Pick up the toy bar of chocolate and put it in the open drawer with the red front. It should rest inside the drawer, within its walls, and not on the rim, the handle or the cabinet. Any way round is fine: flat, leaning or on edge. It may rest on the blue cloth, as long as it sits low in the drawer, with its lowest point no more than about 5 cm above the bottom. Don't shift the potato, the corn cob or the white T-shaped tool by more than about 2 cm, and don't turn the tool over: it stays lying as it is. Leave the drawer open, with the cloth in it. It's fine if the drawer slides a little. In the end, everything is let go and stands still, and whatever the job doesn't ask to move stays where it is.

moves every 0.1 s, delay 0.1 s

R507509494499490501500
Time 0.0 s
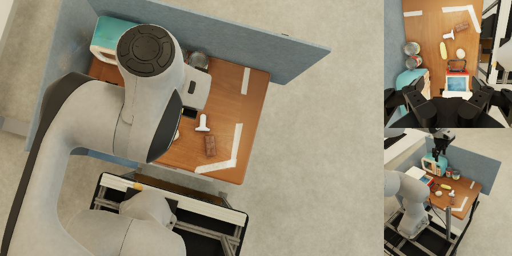C585 R485671282499600500474500404085e454588167

R514519488498481502500
R519527484497478504495
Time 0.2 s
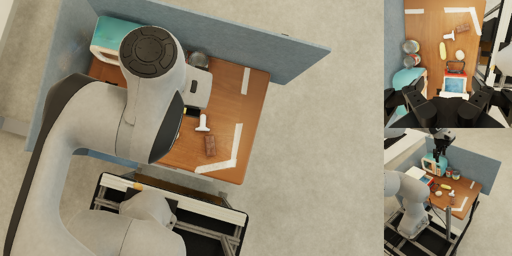C585 R487674279498600498488498401085e456588167

R519527486498476504495
R518526487498475503494
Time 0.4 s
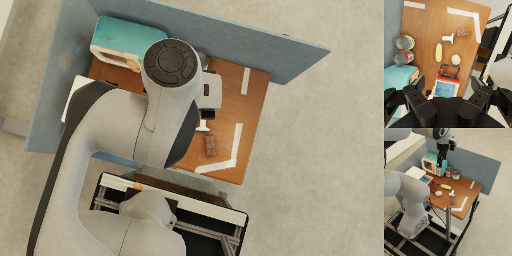C585 R491680276495600495507496400080e458587167

R518527487498475503500
R517528487497476503500
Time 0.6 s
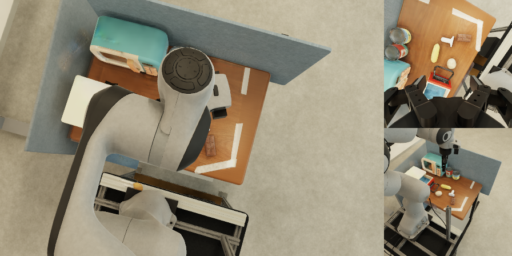C585 R494686272494600493526495404077e461586169

R518528488497476503500
R517528488498476503495
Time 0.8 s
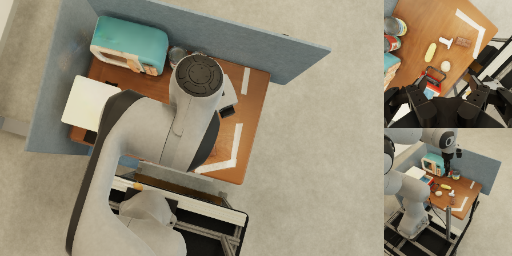C585 R498692270493599489543493410077e463585171

R516528487498476503495
R516529487498475503495
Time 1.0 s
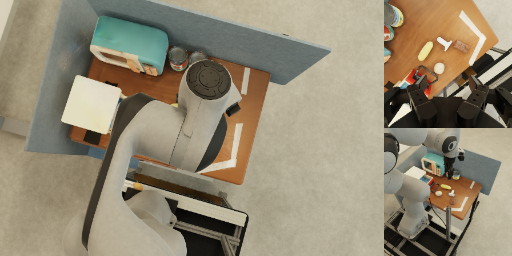C585 R501698267493599486559493420072e466584174

R517529488498475503500
R516530489497476503500
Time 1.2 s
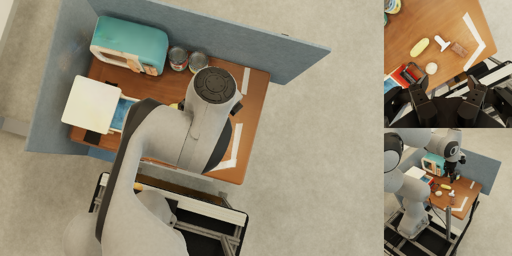C585 R505704264494598483574493433070e468583178

R516530489497476503500
R514531490498476503494
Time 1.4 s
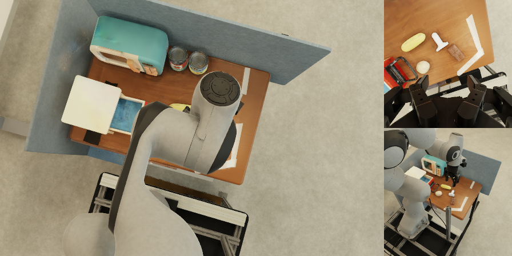C585 R508710261495598480585494448070e470582183

R514531490498476503494
R513532490497476503494
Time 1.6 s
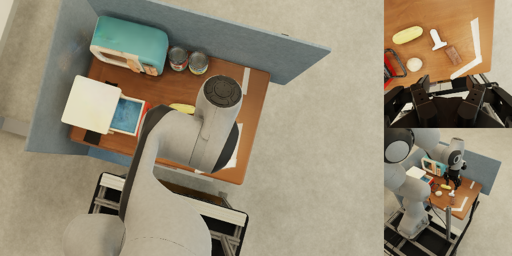C585 R510716259496597478593495465064e473581189

R513533492497476503500
R511532494498477503500
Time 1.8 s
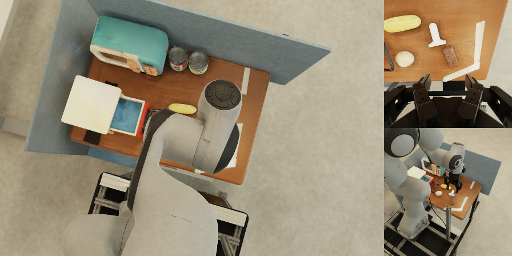C585 R512722257498597475598496478062e474580195

R508529495498479503500
R504521498499485502495
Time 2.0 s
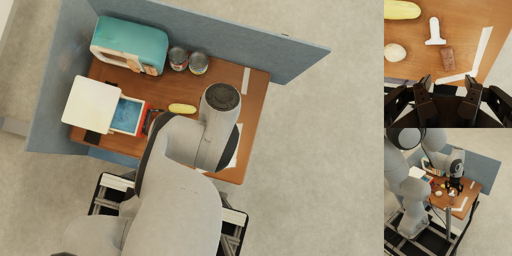C585 R514730255500596473600499499061e476580205

R503516500499490501495
R502507501500495500500
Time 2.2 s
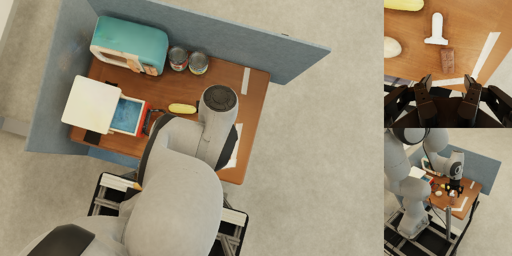C585 R515733255502596473600500507056e477581210

R501502500
hold
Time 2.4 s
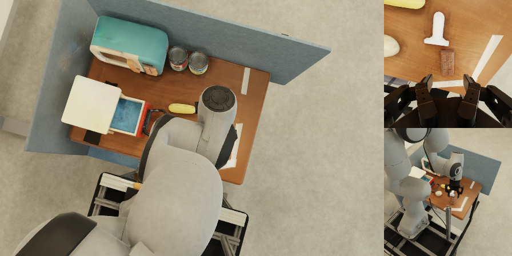C585 R515734256502596473600500508056e477581211

hold
hold
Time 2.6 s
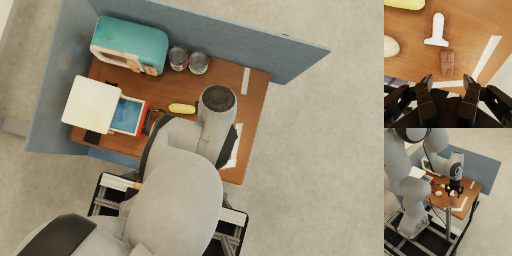C585 R515733256502596473600500508056e477581211

hold
R499510501
R498518502500499500500
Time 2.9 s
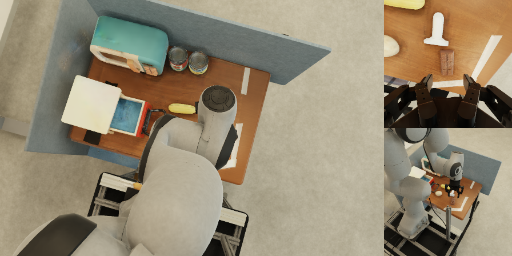C585 R515734255502596473600500508056e477581212

R498517503
R500513503
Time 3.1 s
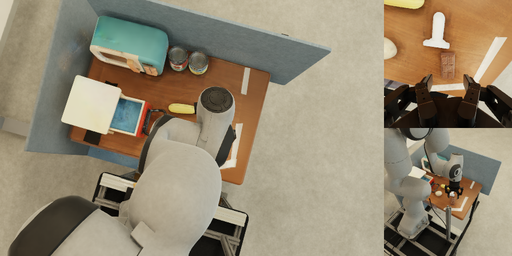C585 R514739255503596472600499509056e477582218

R501509503
R501512500
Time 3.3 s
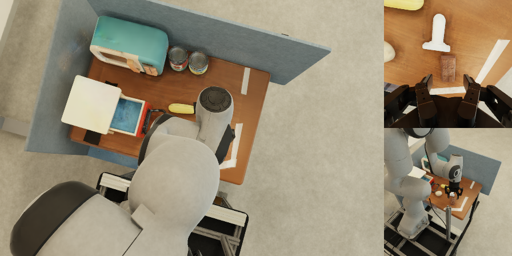C585 R514740256503596473600500509056e477583222

R500510501
R500507502
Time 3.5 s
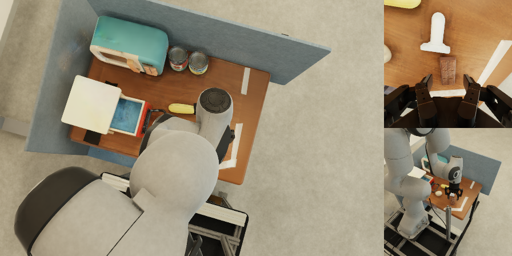C585 R514743256503596473600500509056e477583225

R501507502
R501509501
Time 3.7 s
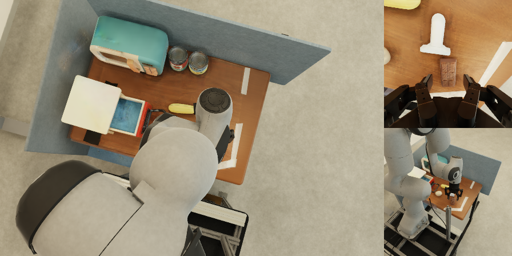C585 R514744256503596473600500509056e477584227

R501509501
R500506501
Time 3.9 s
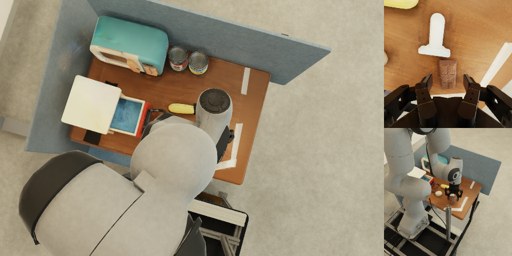C585 R514745256503596473600500509056e477585230

R500503501500499500460
R501501501500499500460
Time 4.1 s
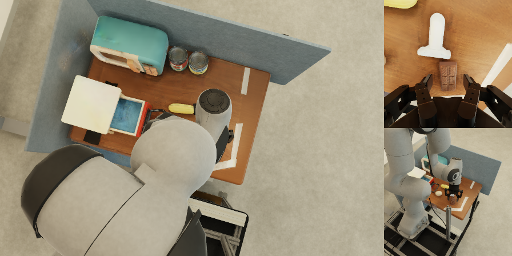C585 R514746256503596473600500509052e477585231

R501501500500500500460
R501501500500500500460
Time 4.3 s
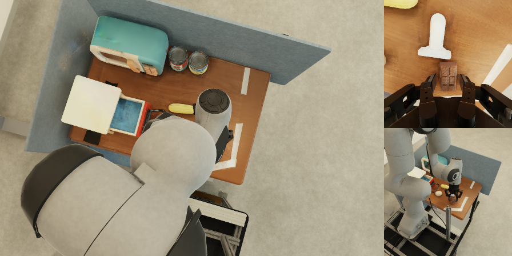C585 R514746256503596473600500509034e477585231

R501501500500500500466
R501501501500500500472
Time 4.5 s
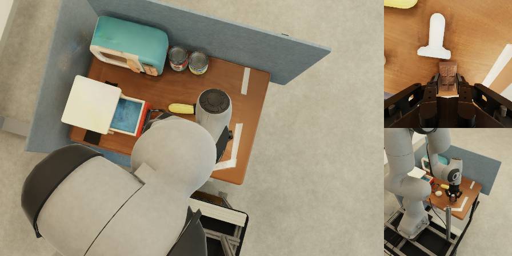C585 R514746256503596473600500509028e477585231

R501501501500500500472
R500501500500500500472
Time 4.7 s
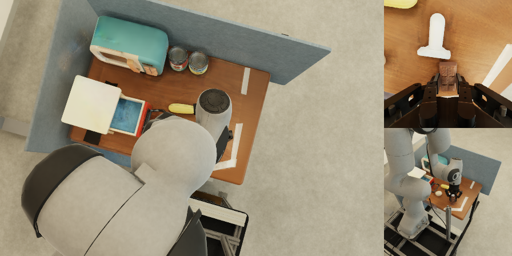C585 R514746256503596473600500509028e477585231

R498486501
R497470501
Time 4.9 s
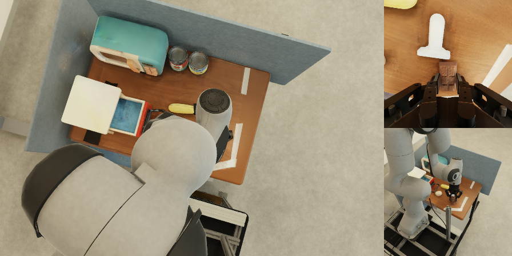C585 R514745256503596473600500509028e477584227

R492459502502511497490
R488462501504522495490
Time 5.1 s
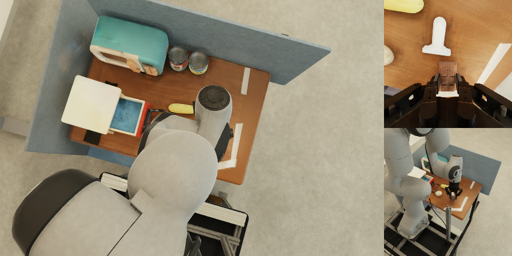C585 R513736257502597474600498502028e477582216

R482470503505524494490
R479471506505524493490
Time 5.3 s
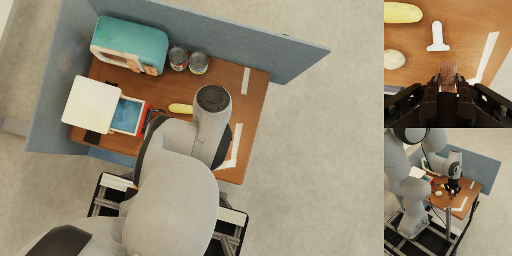C585 R510730258502597477598494483028e476580203

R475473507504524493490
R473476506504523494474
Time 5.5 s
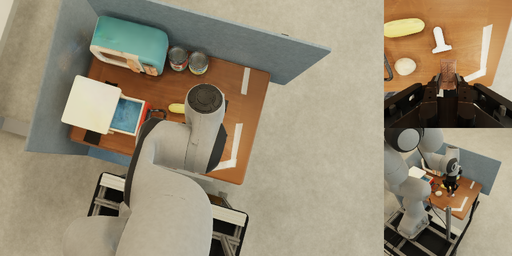C585 R505724260503598480593490465017e474580194

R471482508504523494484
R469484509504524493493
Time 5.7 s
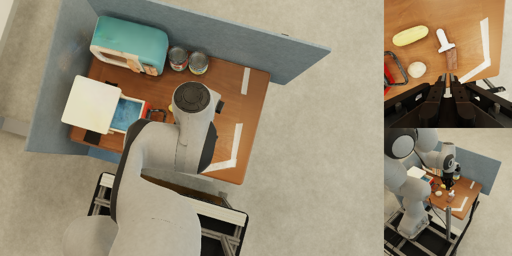C585 R500720262504598483585487448002e471581187

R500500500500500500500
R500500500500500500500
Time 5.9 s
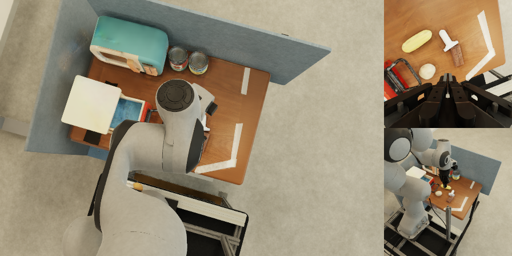C585 R496718263506598484581486443001e470581185

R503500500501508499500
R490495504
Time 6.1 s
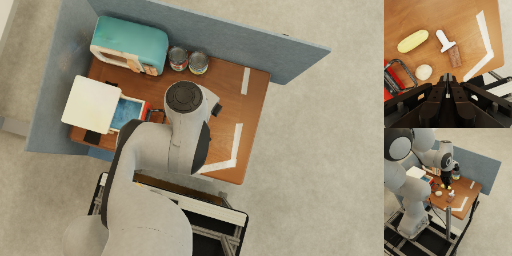C585 R497718264506599484579486441001e470581186

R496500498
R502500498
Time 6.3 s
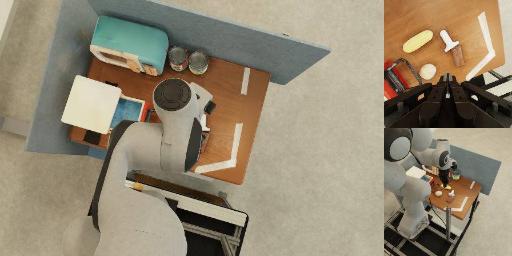C585 R496718264507598484579485441001e470581185

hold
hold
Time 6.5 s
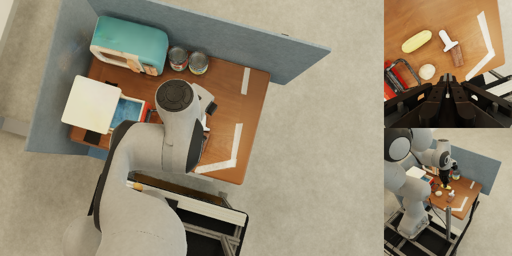C585 R497718264506599484579485441001e470581185

hold
R510510496498494505540
R520521491495488510540
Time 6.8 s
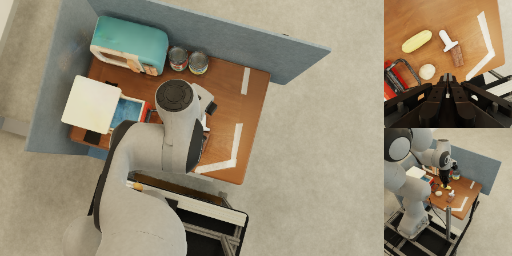C585 R497719263505598483582487444005e471581188

R527530491494487513540
R524531495495486512540
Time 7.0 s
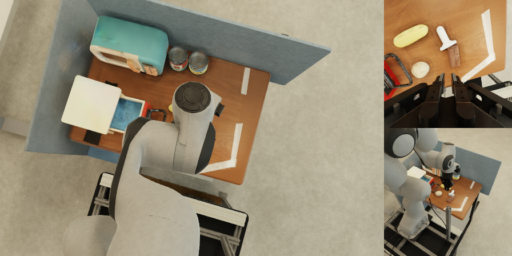C585 R503726260497598478588492454022e474580197

R513524498496489510534
R507519499497493507525
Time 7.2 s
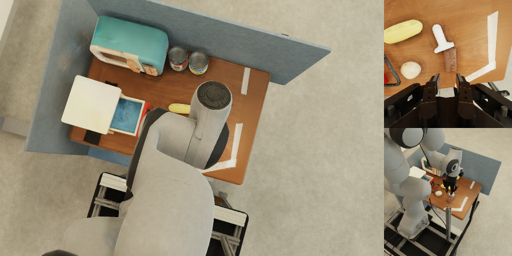C585 R507731259492596475592498462039e476580207

R501508501499496503517
R501503501500499501508
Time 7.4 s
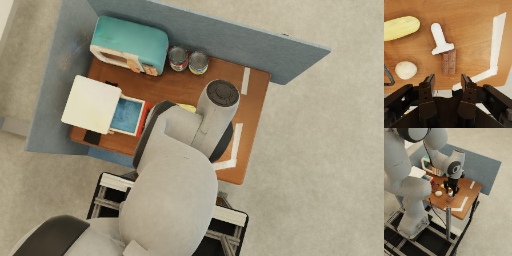C585 R507734259490596473594500465056e476581213

hold
hold
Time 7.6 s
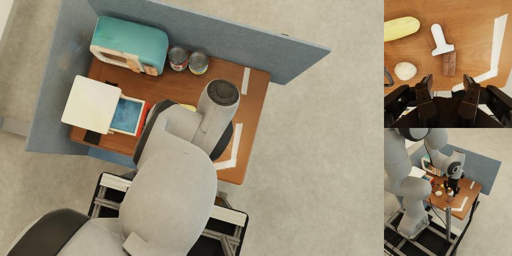C585 R507734259490596473594500465056e476581213

hold
hold
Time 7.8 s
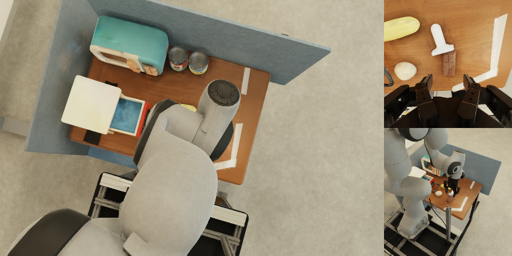C585 R507734259490596473594500465056e476581214

R501509500501501500500
R503517501
R503517500
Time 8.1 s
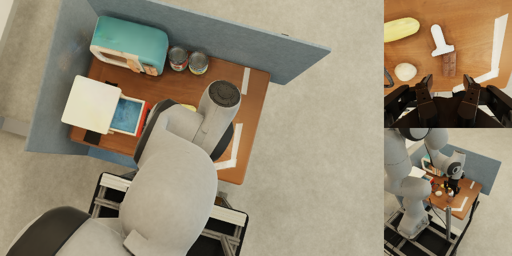C585 R508735259490596474593501464056e476581216

R501513501500501499500
R500510503
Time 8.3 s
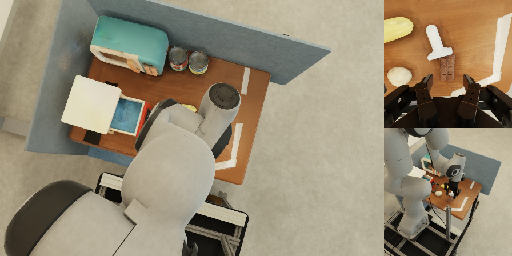C585 R508739259490596474593500464056e476582222

R501512501
R501511500
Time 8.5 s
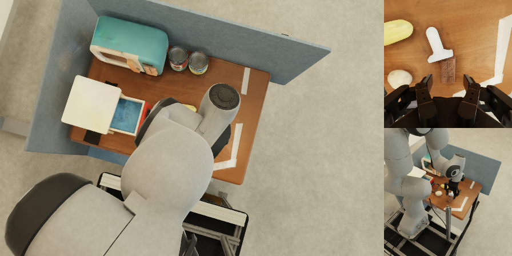C585 R508742259490596474593500463056e476583225

R501507501
R500506501
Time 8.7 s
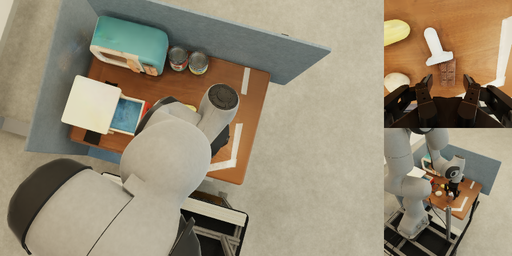C585 R508743259490596475593500463056e475584228

R501508500
R501509500
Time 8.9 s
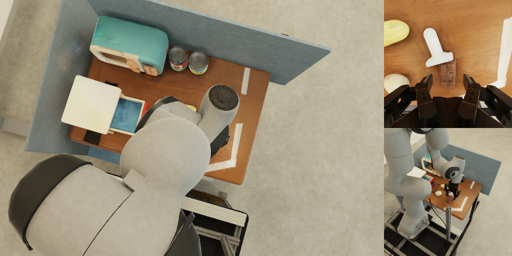C585 R508744259490596474593500463056e475585230

R501507500
R500503501500500500460
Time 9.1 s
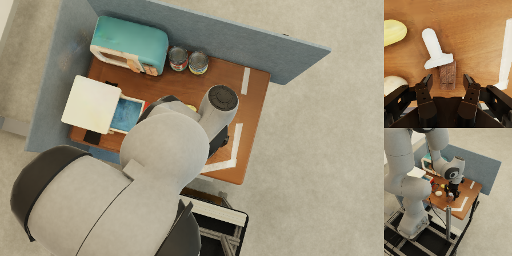C585 R508746259490596474593500463056e475585232

R500501501500500500460
R501500500500501500460
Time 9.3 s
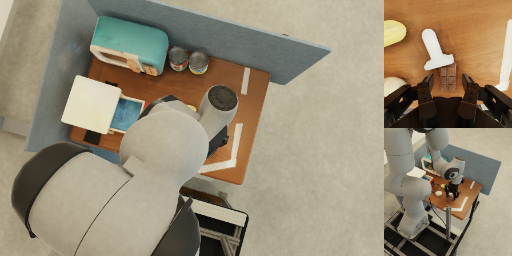C585 R508746259490596474593500464047e475586232

R500501500500501500460
R500501500500500500466
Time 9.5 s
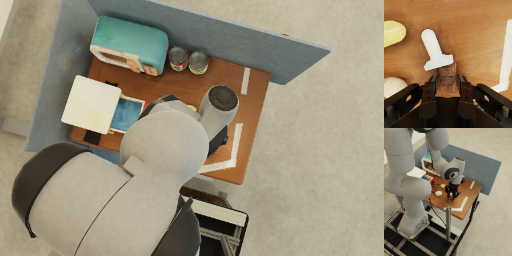C585 R508746259490596475593500463028e475586232

R500501500500500500473
R500501500500500500473
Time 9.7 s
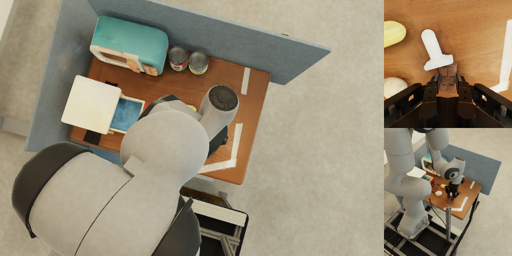C585 R508746259490596475593500463028e475586232

R500501500500500500473
R499485499
R498470497
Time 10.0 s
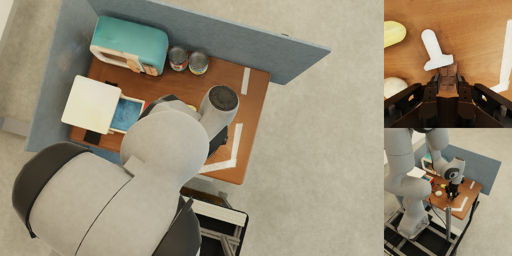C585 R508745259490596474593500463028e475585230

R492457498502511496490
R488457498504521492490
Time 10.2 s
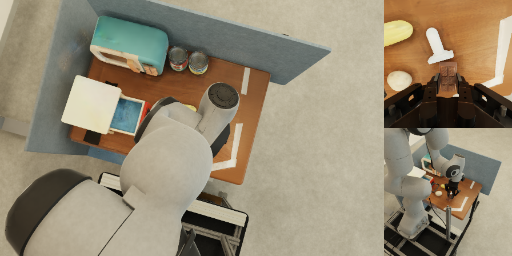C585 R507736260490597476590499456028e476582215

R480463502504523490490
R475466505503523491490
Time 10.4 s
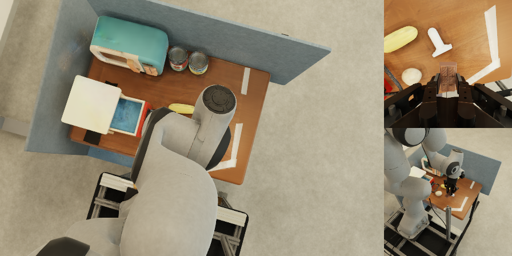C585 R503727260493598481580495441028e476580199

R470472509503523491490
R468476511503523491490
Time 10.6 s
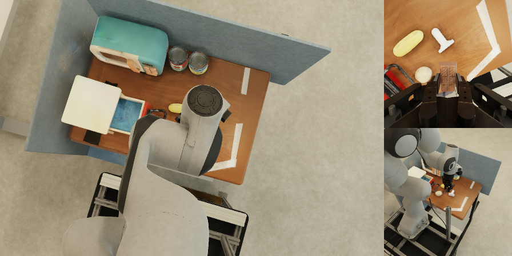C585 R497721263496599485568491427028e473581188

R464482512504523490490
R462485513504523491490
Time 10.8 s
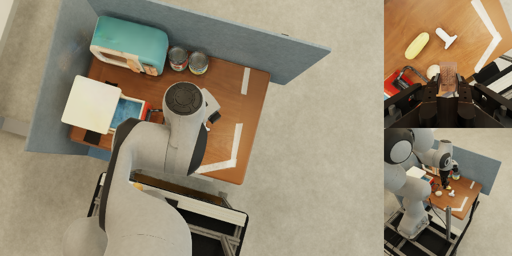C585 R490717265501599488553489416028e470582182

R460490513503523491490
R460493514503523491490
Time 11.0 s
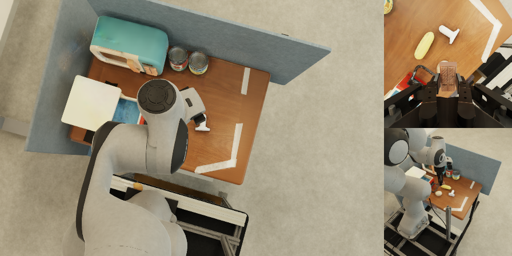C585 R482715268505599490537489408028e468582180

R460497515504523491490
R460499515504524491490
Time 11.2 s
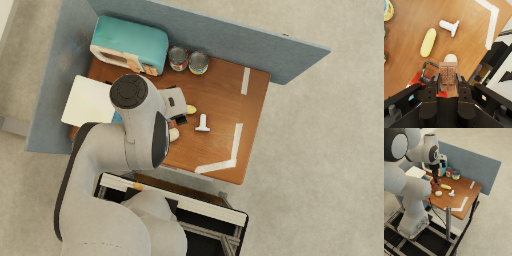C585 R473714271510599491519490402028e466582181

R461503514503523491490
R461504515503522491490
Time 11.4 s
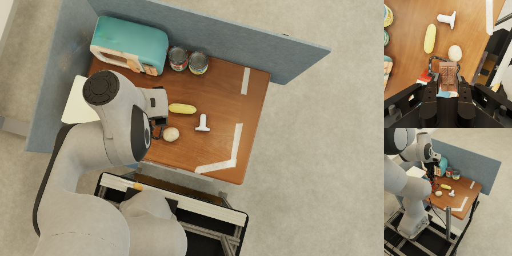C585 R465714274515598491501491400028e463581185

R467505512503519493490
R473505510503516494490
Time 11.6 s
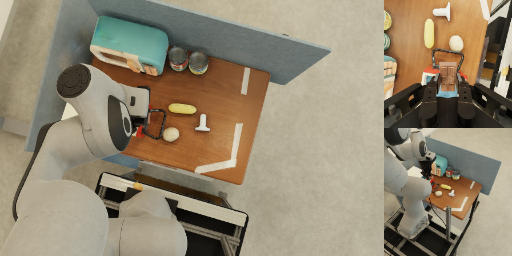C585 R458715277520598491486494401028e461580191

R483503506502511496490
R489503504501507497490
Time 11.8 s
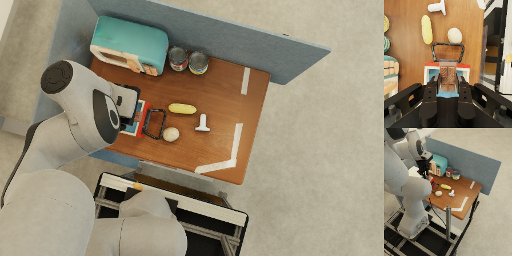C585 R454716278521597491478496402028e460580194

R498501502501504498490
hold
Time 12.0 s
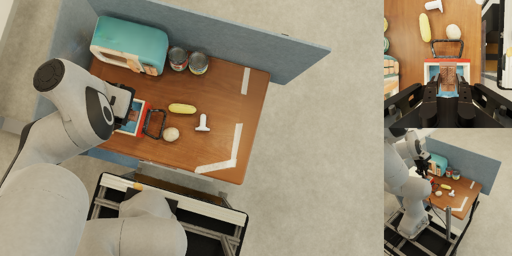C585 R452717279522597490474496403028e459580196

hold
hold
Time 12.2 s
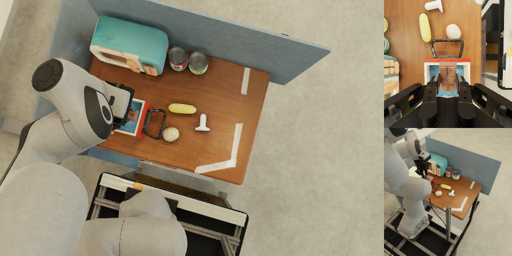C585 R452717279523597490474497404028e459579196

hold
hold
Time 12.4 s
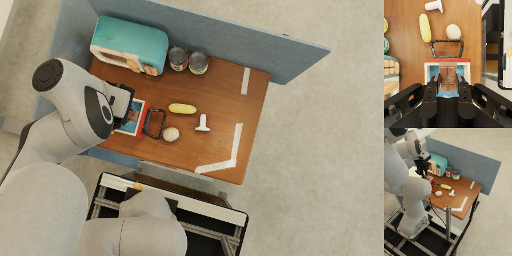C585 R452717279523597491474497404028e459579196

hold
hold
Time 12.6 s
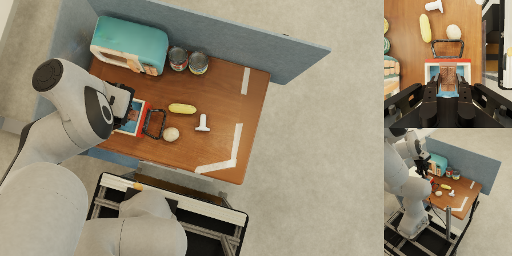C585 R452717279523597491474497404028e459579197

R499508500
R498516501501500500490
R496521502
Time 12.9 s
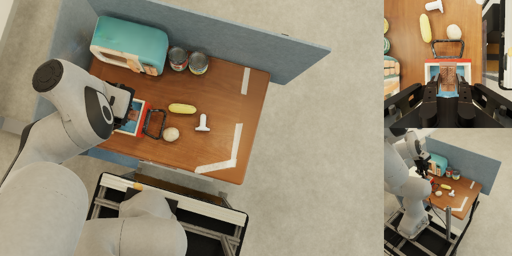C585 R452718279523597491474498404028e459579198

R495520503501499501490
R492516503502500503490
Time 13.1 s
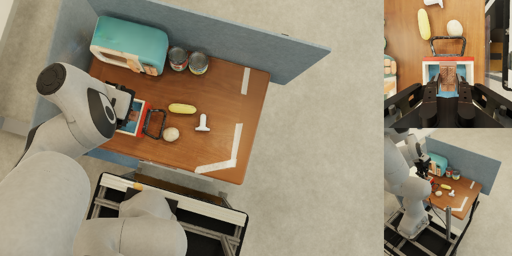C585 R451723279523597492474498403028e458579204

R490515503502500506490
R494509501501500504490
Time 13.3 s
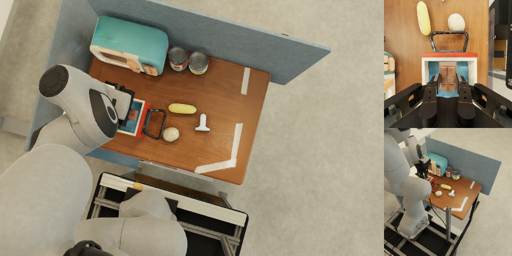C585 R449726280519598494474499403028e458579207

R496508501502500509490
R495508501503500515490
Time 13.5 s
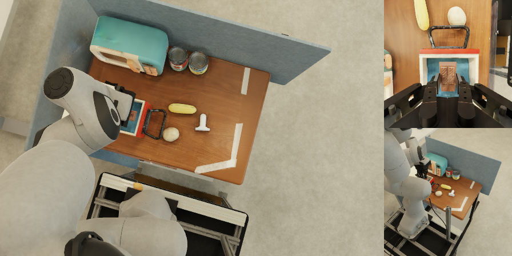C585 R448728280517598495474499403028e459580208

R497507499502500512490
R498506498502500511490
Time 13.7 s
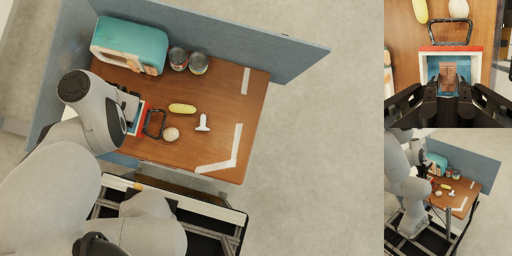C585 R448729280506600497474499403028e460580209

R496505501503500513490
R500507499503500512490
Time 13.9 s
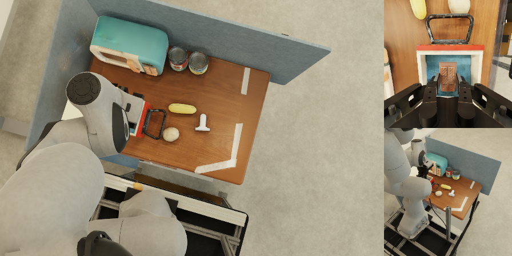C585 R447730281496600499474498403028e461580210

R501507499503500510490
R499506500503500511490
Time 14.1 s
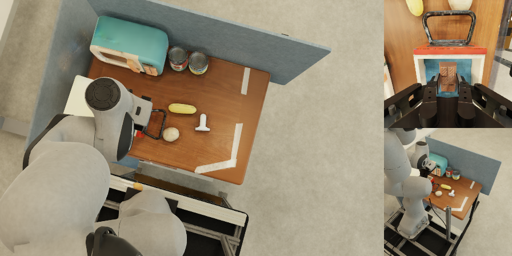C585 R448731280491600501474499403028e462580211

R502507499503500513490
R502505500501500507490
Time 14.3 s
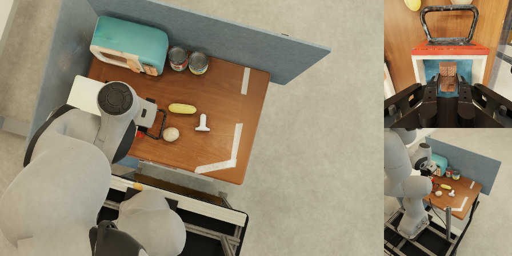C585 R449733280480598504474499403028e463580213

R499502501
R497501500
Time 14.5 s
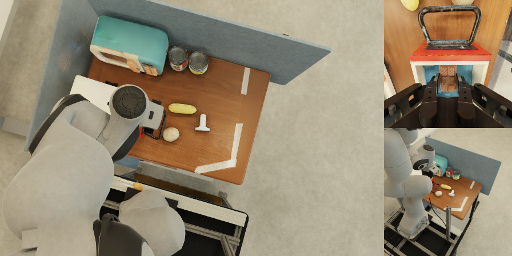C585 R449733280479598504474498403028e463580214

hold
hold
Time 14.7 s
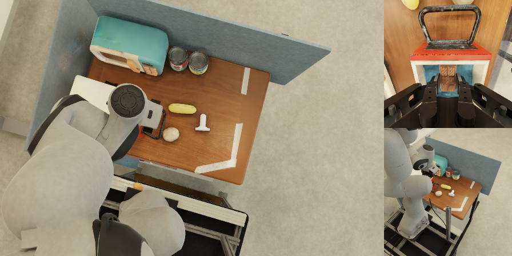C585 R448733280479598504474498403028e463580214

hold
R499500500500500500517
R500500500500500500517
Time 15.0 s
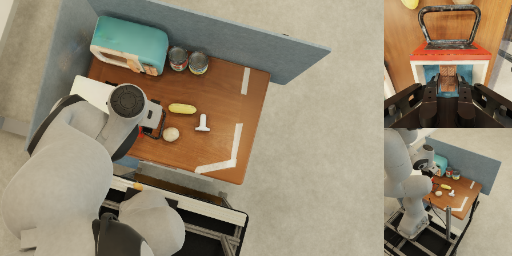C585 R448733280479598504474498403028e463580214

R500500500500500500517
R500499500500500500509
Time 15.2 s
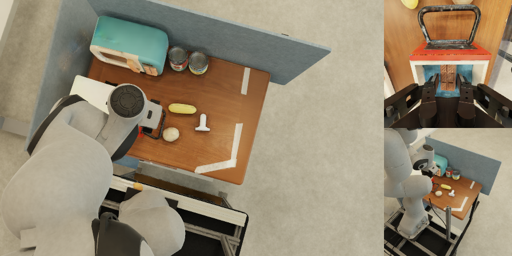C585 R448733280479598504474498403043e463580214

R502484500
R503469500
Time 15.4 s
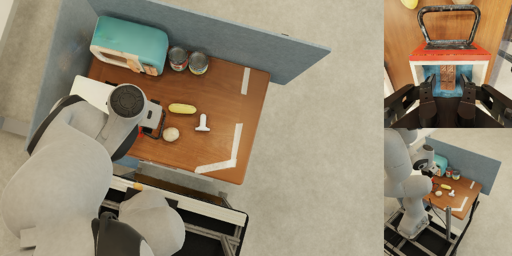C585 R448732280479598504474498403044e464580210

R506454498
R507451496
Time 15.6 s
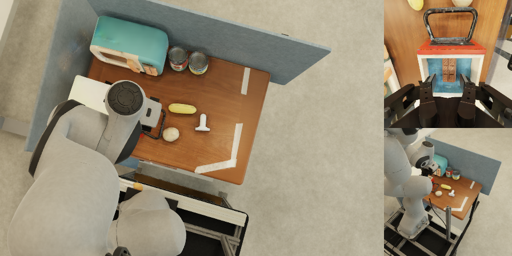C585 R449722280478597504474498403044e466580198

R507450497500500500540
R506450497500500500540
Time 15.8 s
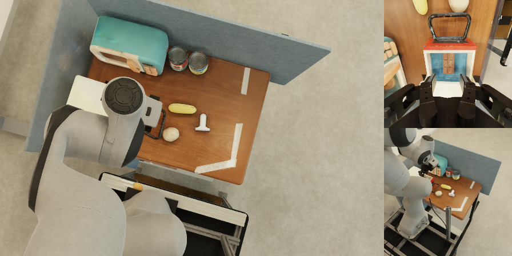C585 R450712280478597505474499403048e467582183

R504472498499500499537
R503493499499500499529
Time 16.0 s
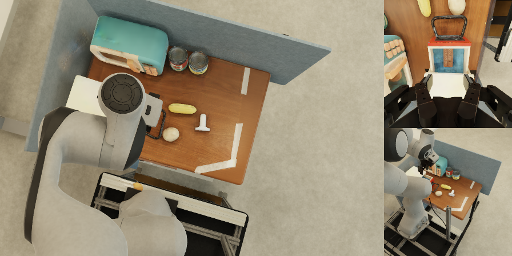C585 R451703280478597505474499403065e467584175

R502506500499500499520
R502501500500500500512
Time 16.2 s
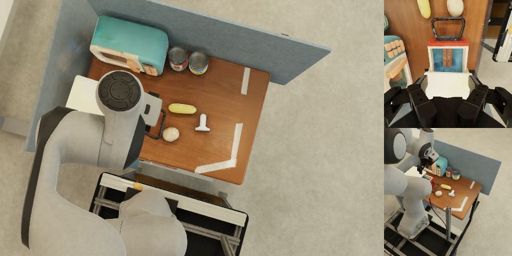C585 R451705280478598504474498403082e467584175

R500498500
hold
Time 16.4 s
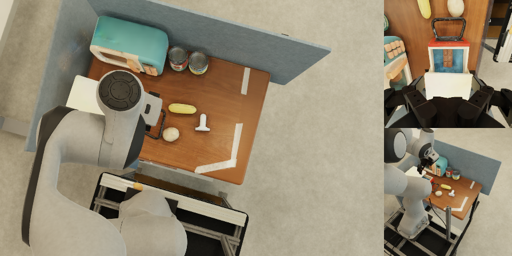C585 R451704280478598504474498403085e467584175

hold
hold
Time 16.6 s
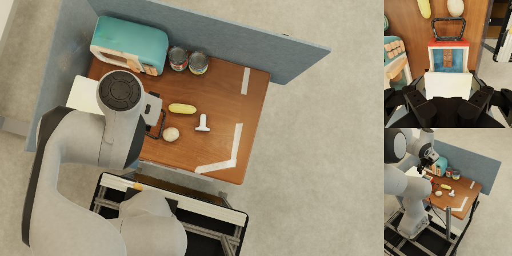C585 R451704280478597504474498403085e467584175

hold
hold
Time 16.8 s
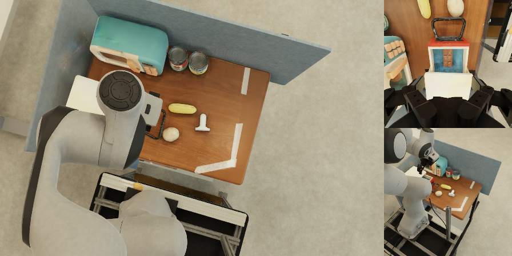C585 R451704280478597504474498403085e467584175

hold
hold
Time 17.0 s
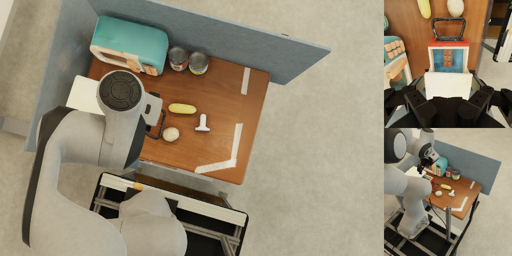C585 R451704280478597504474498403085e467584175

hold
hold
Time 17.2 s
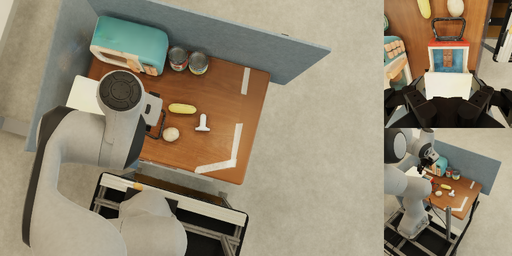C585 R451704280478597504474498403085e467584175

hold
hold
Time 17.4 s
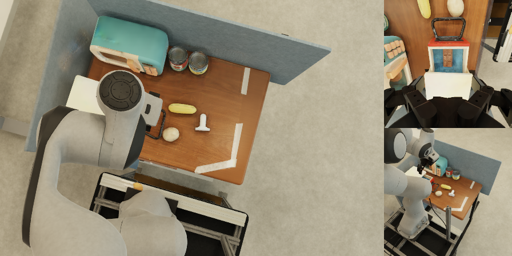C585 R451704280478597504474498403085e467584175

hold
hold
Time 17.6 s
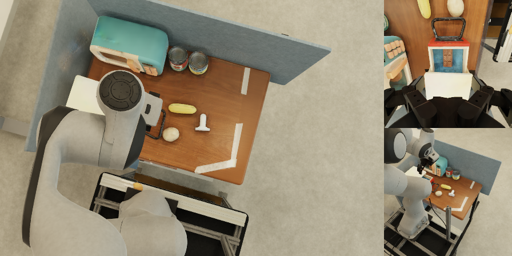C585 R451704280478597504474498403085e467584175

done
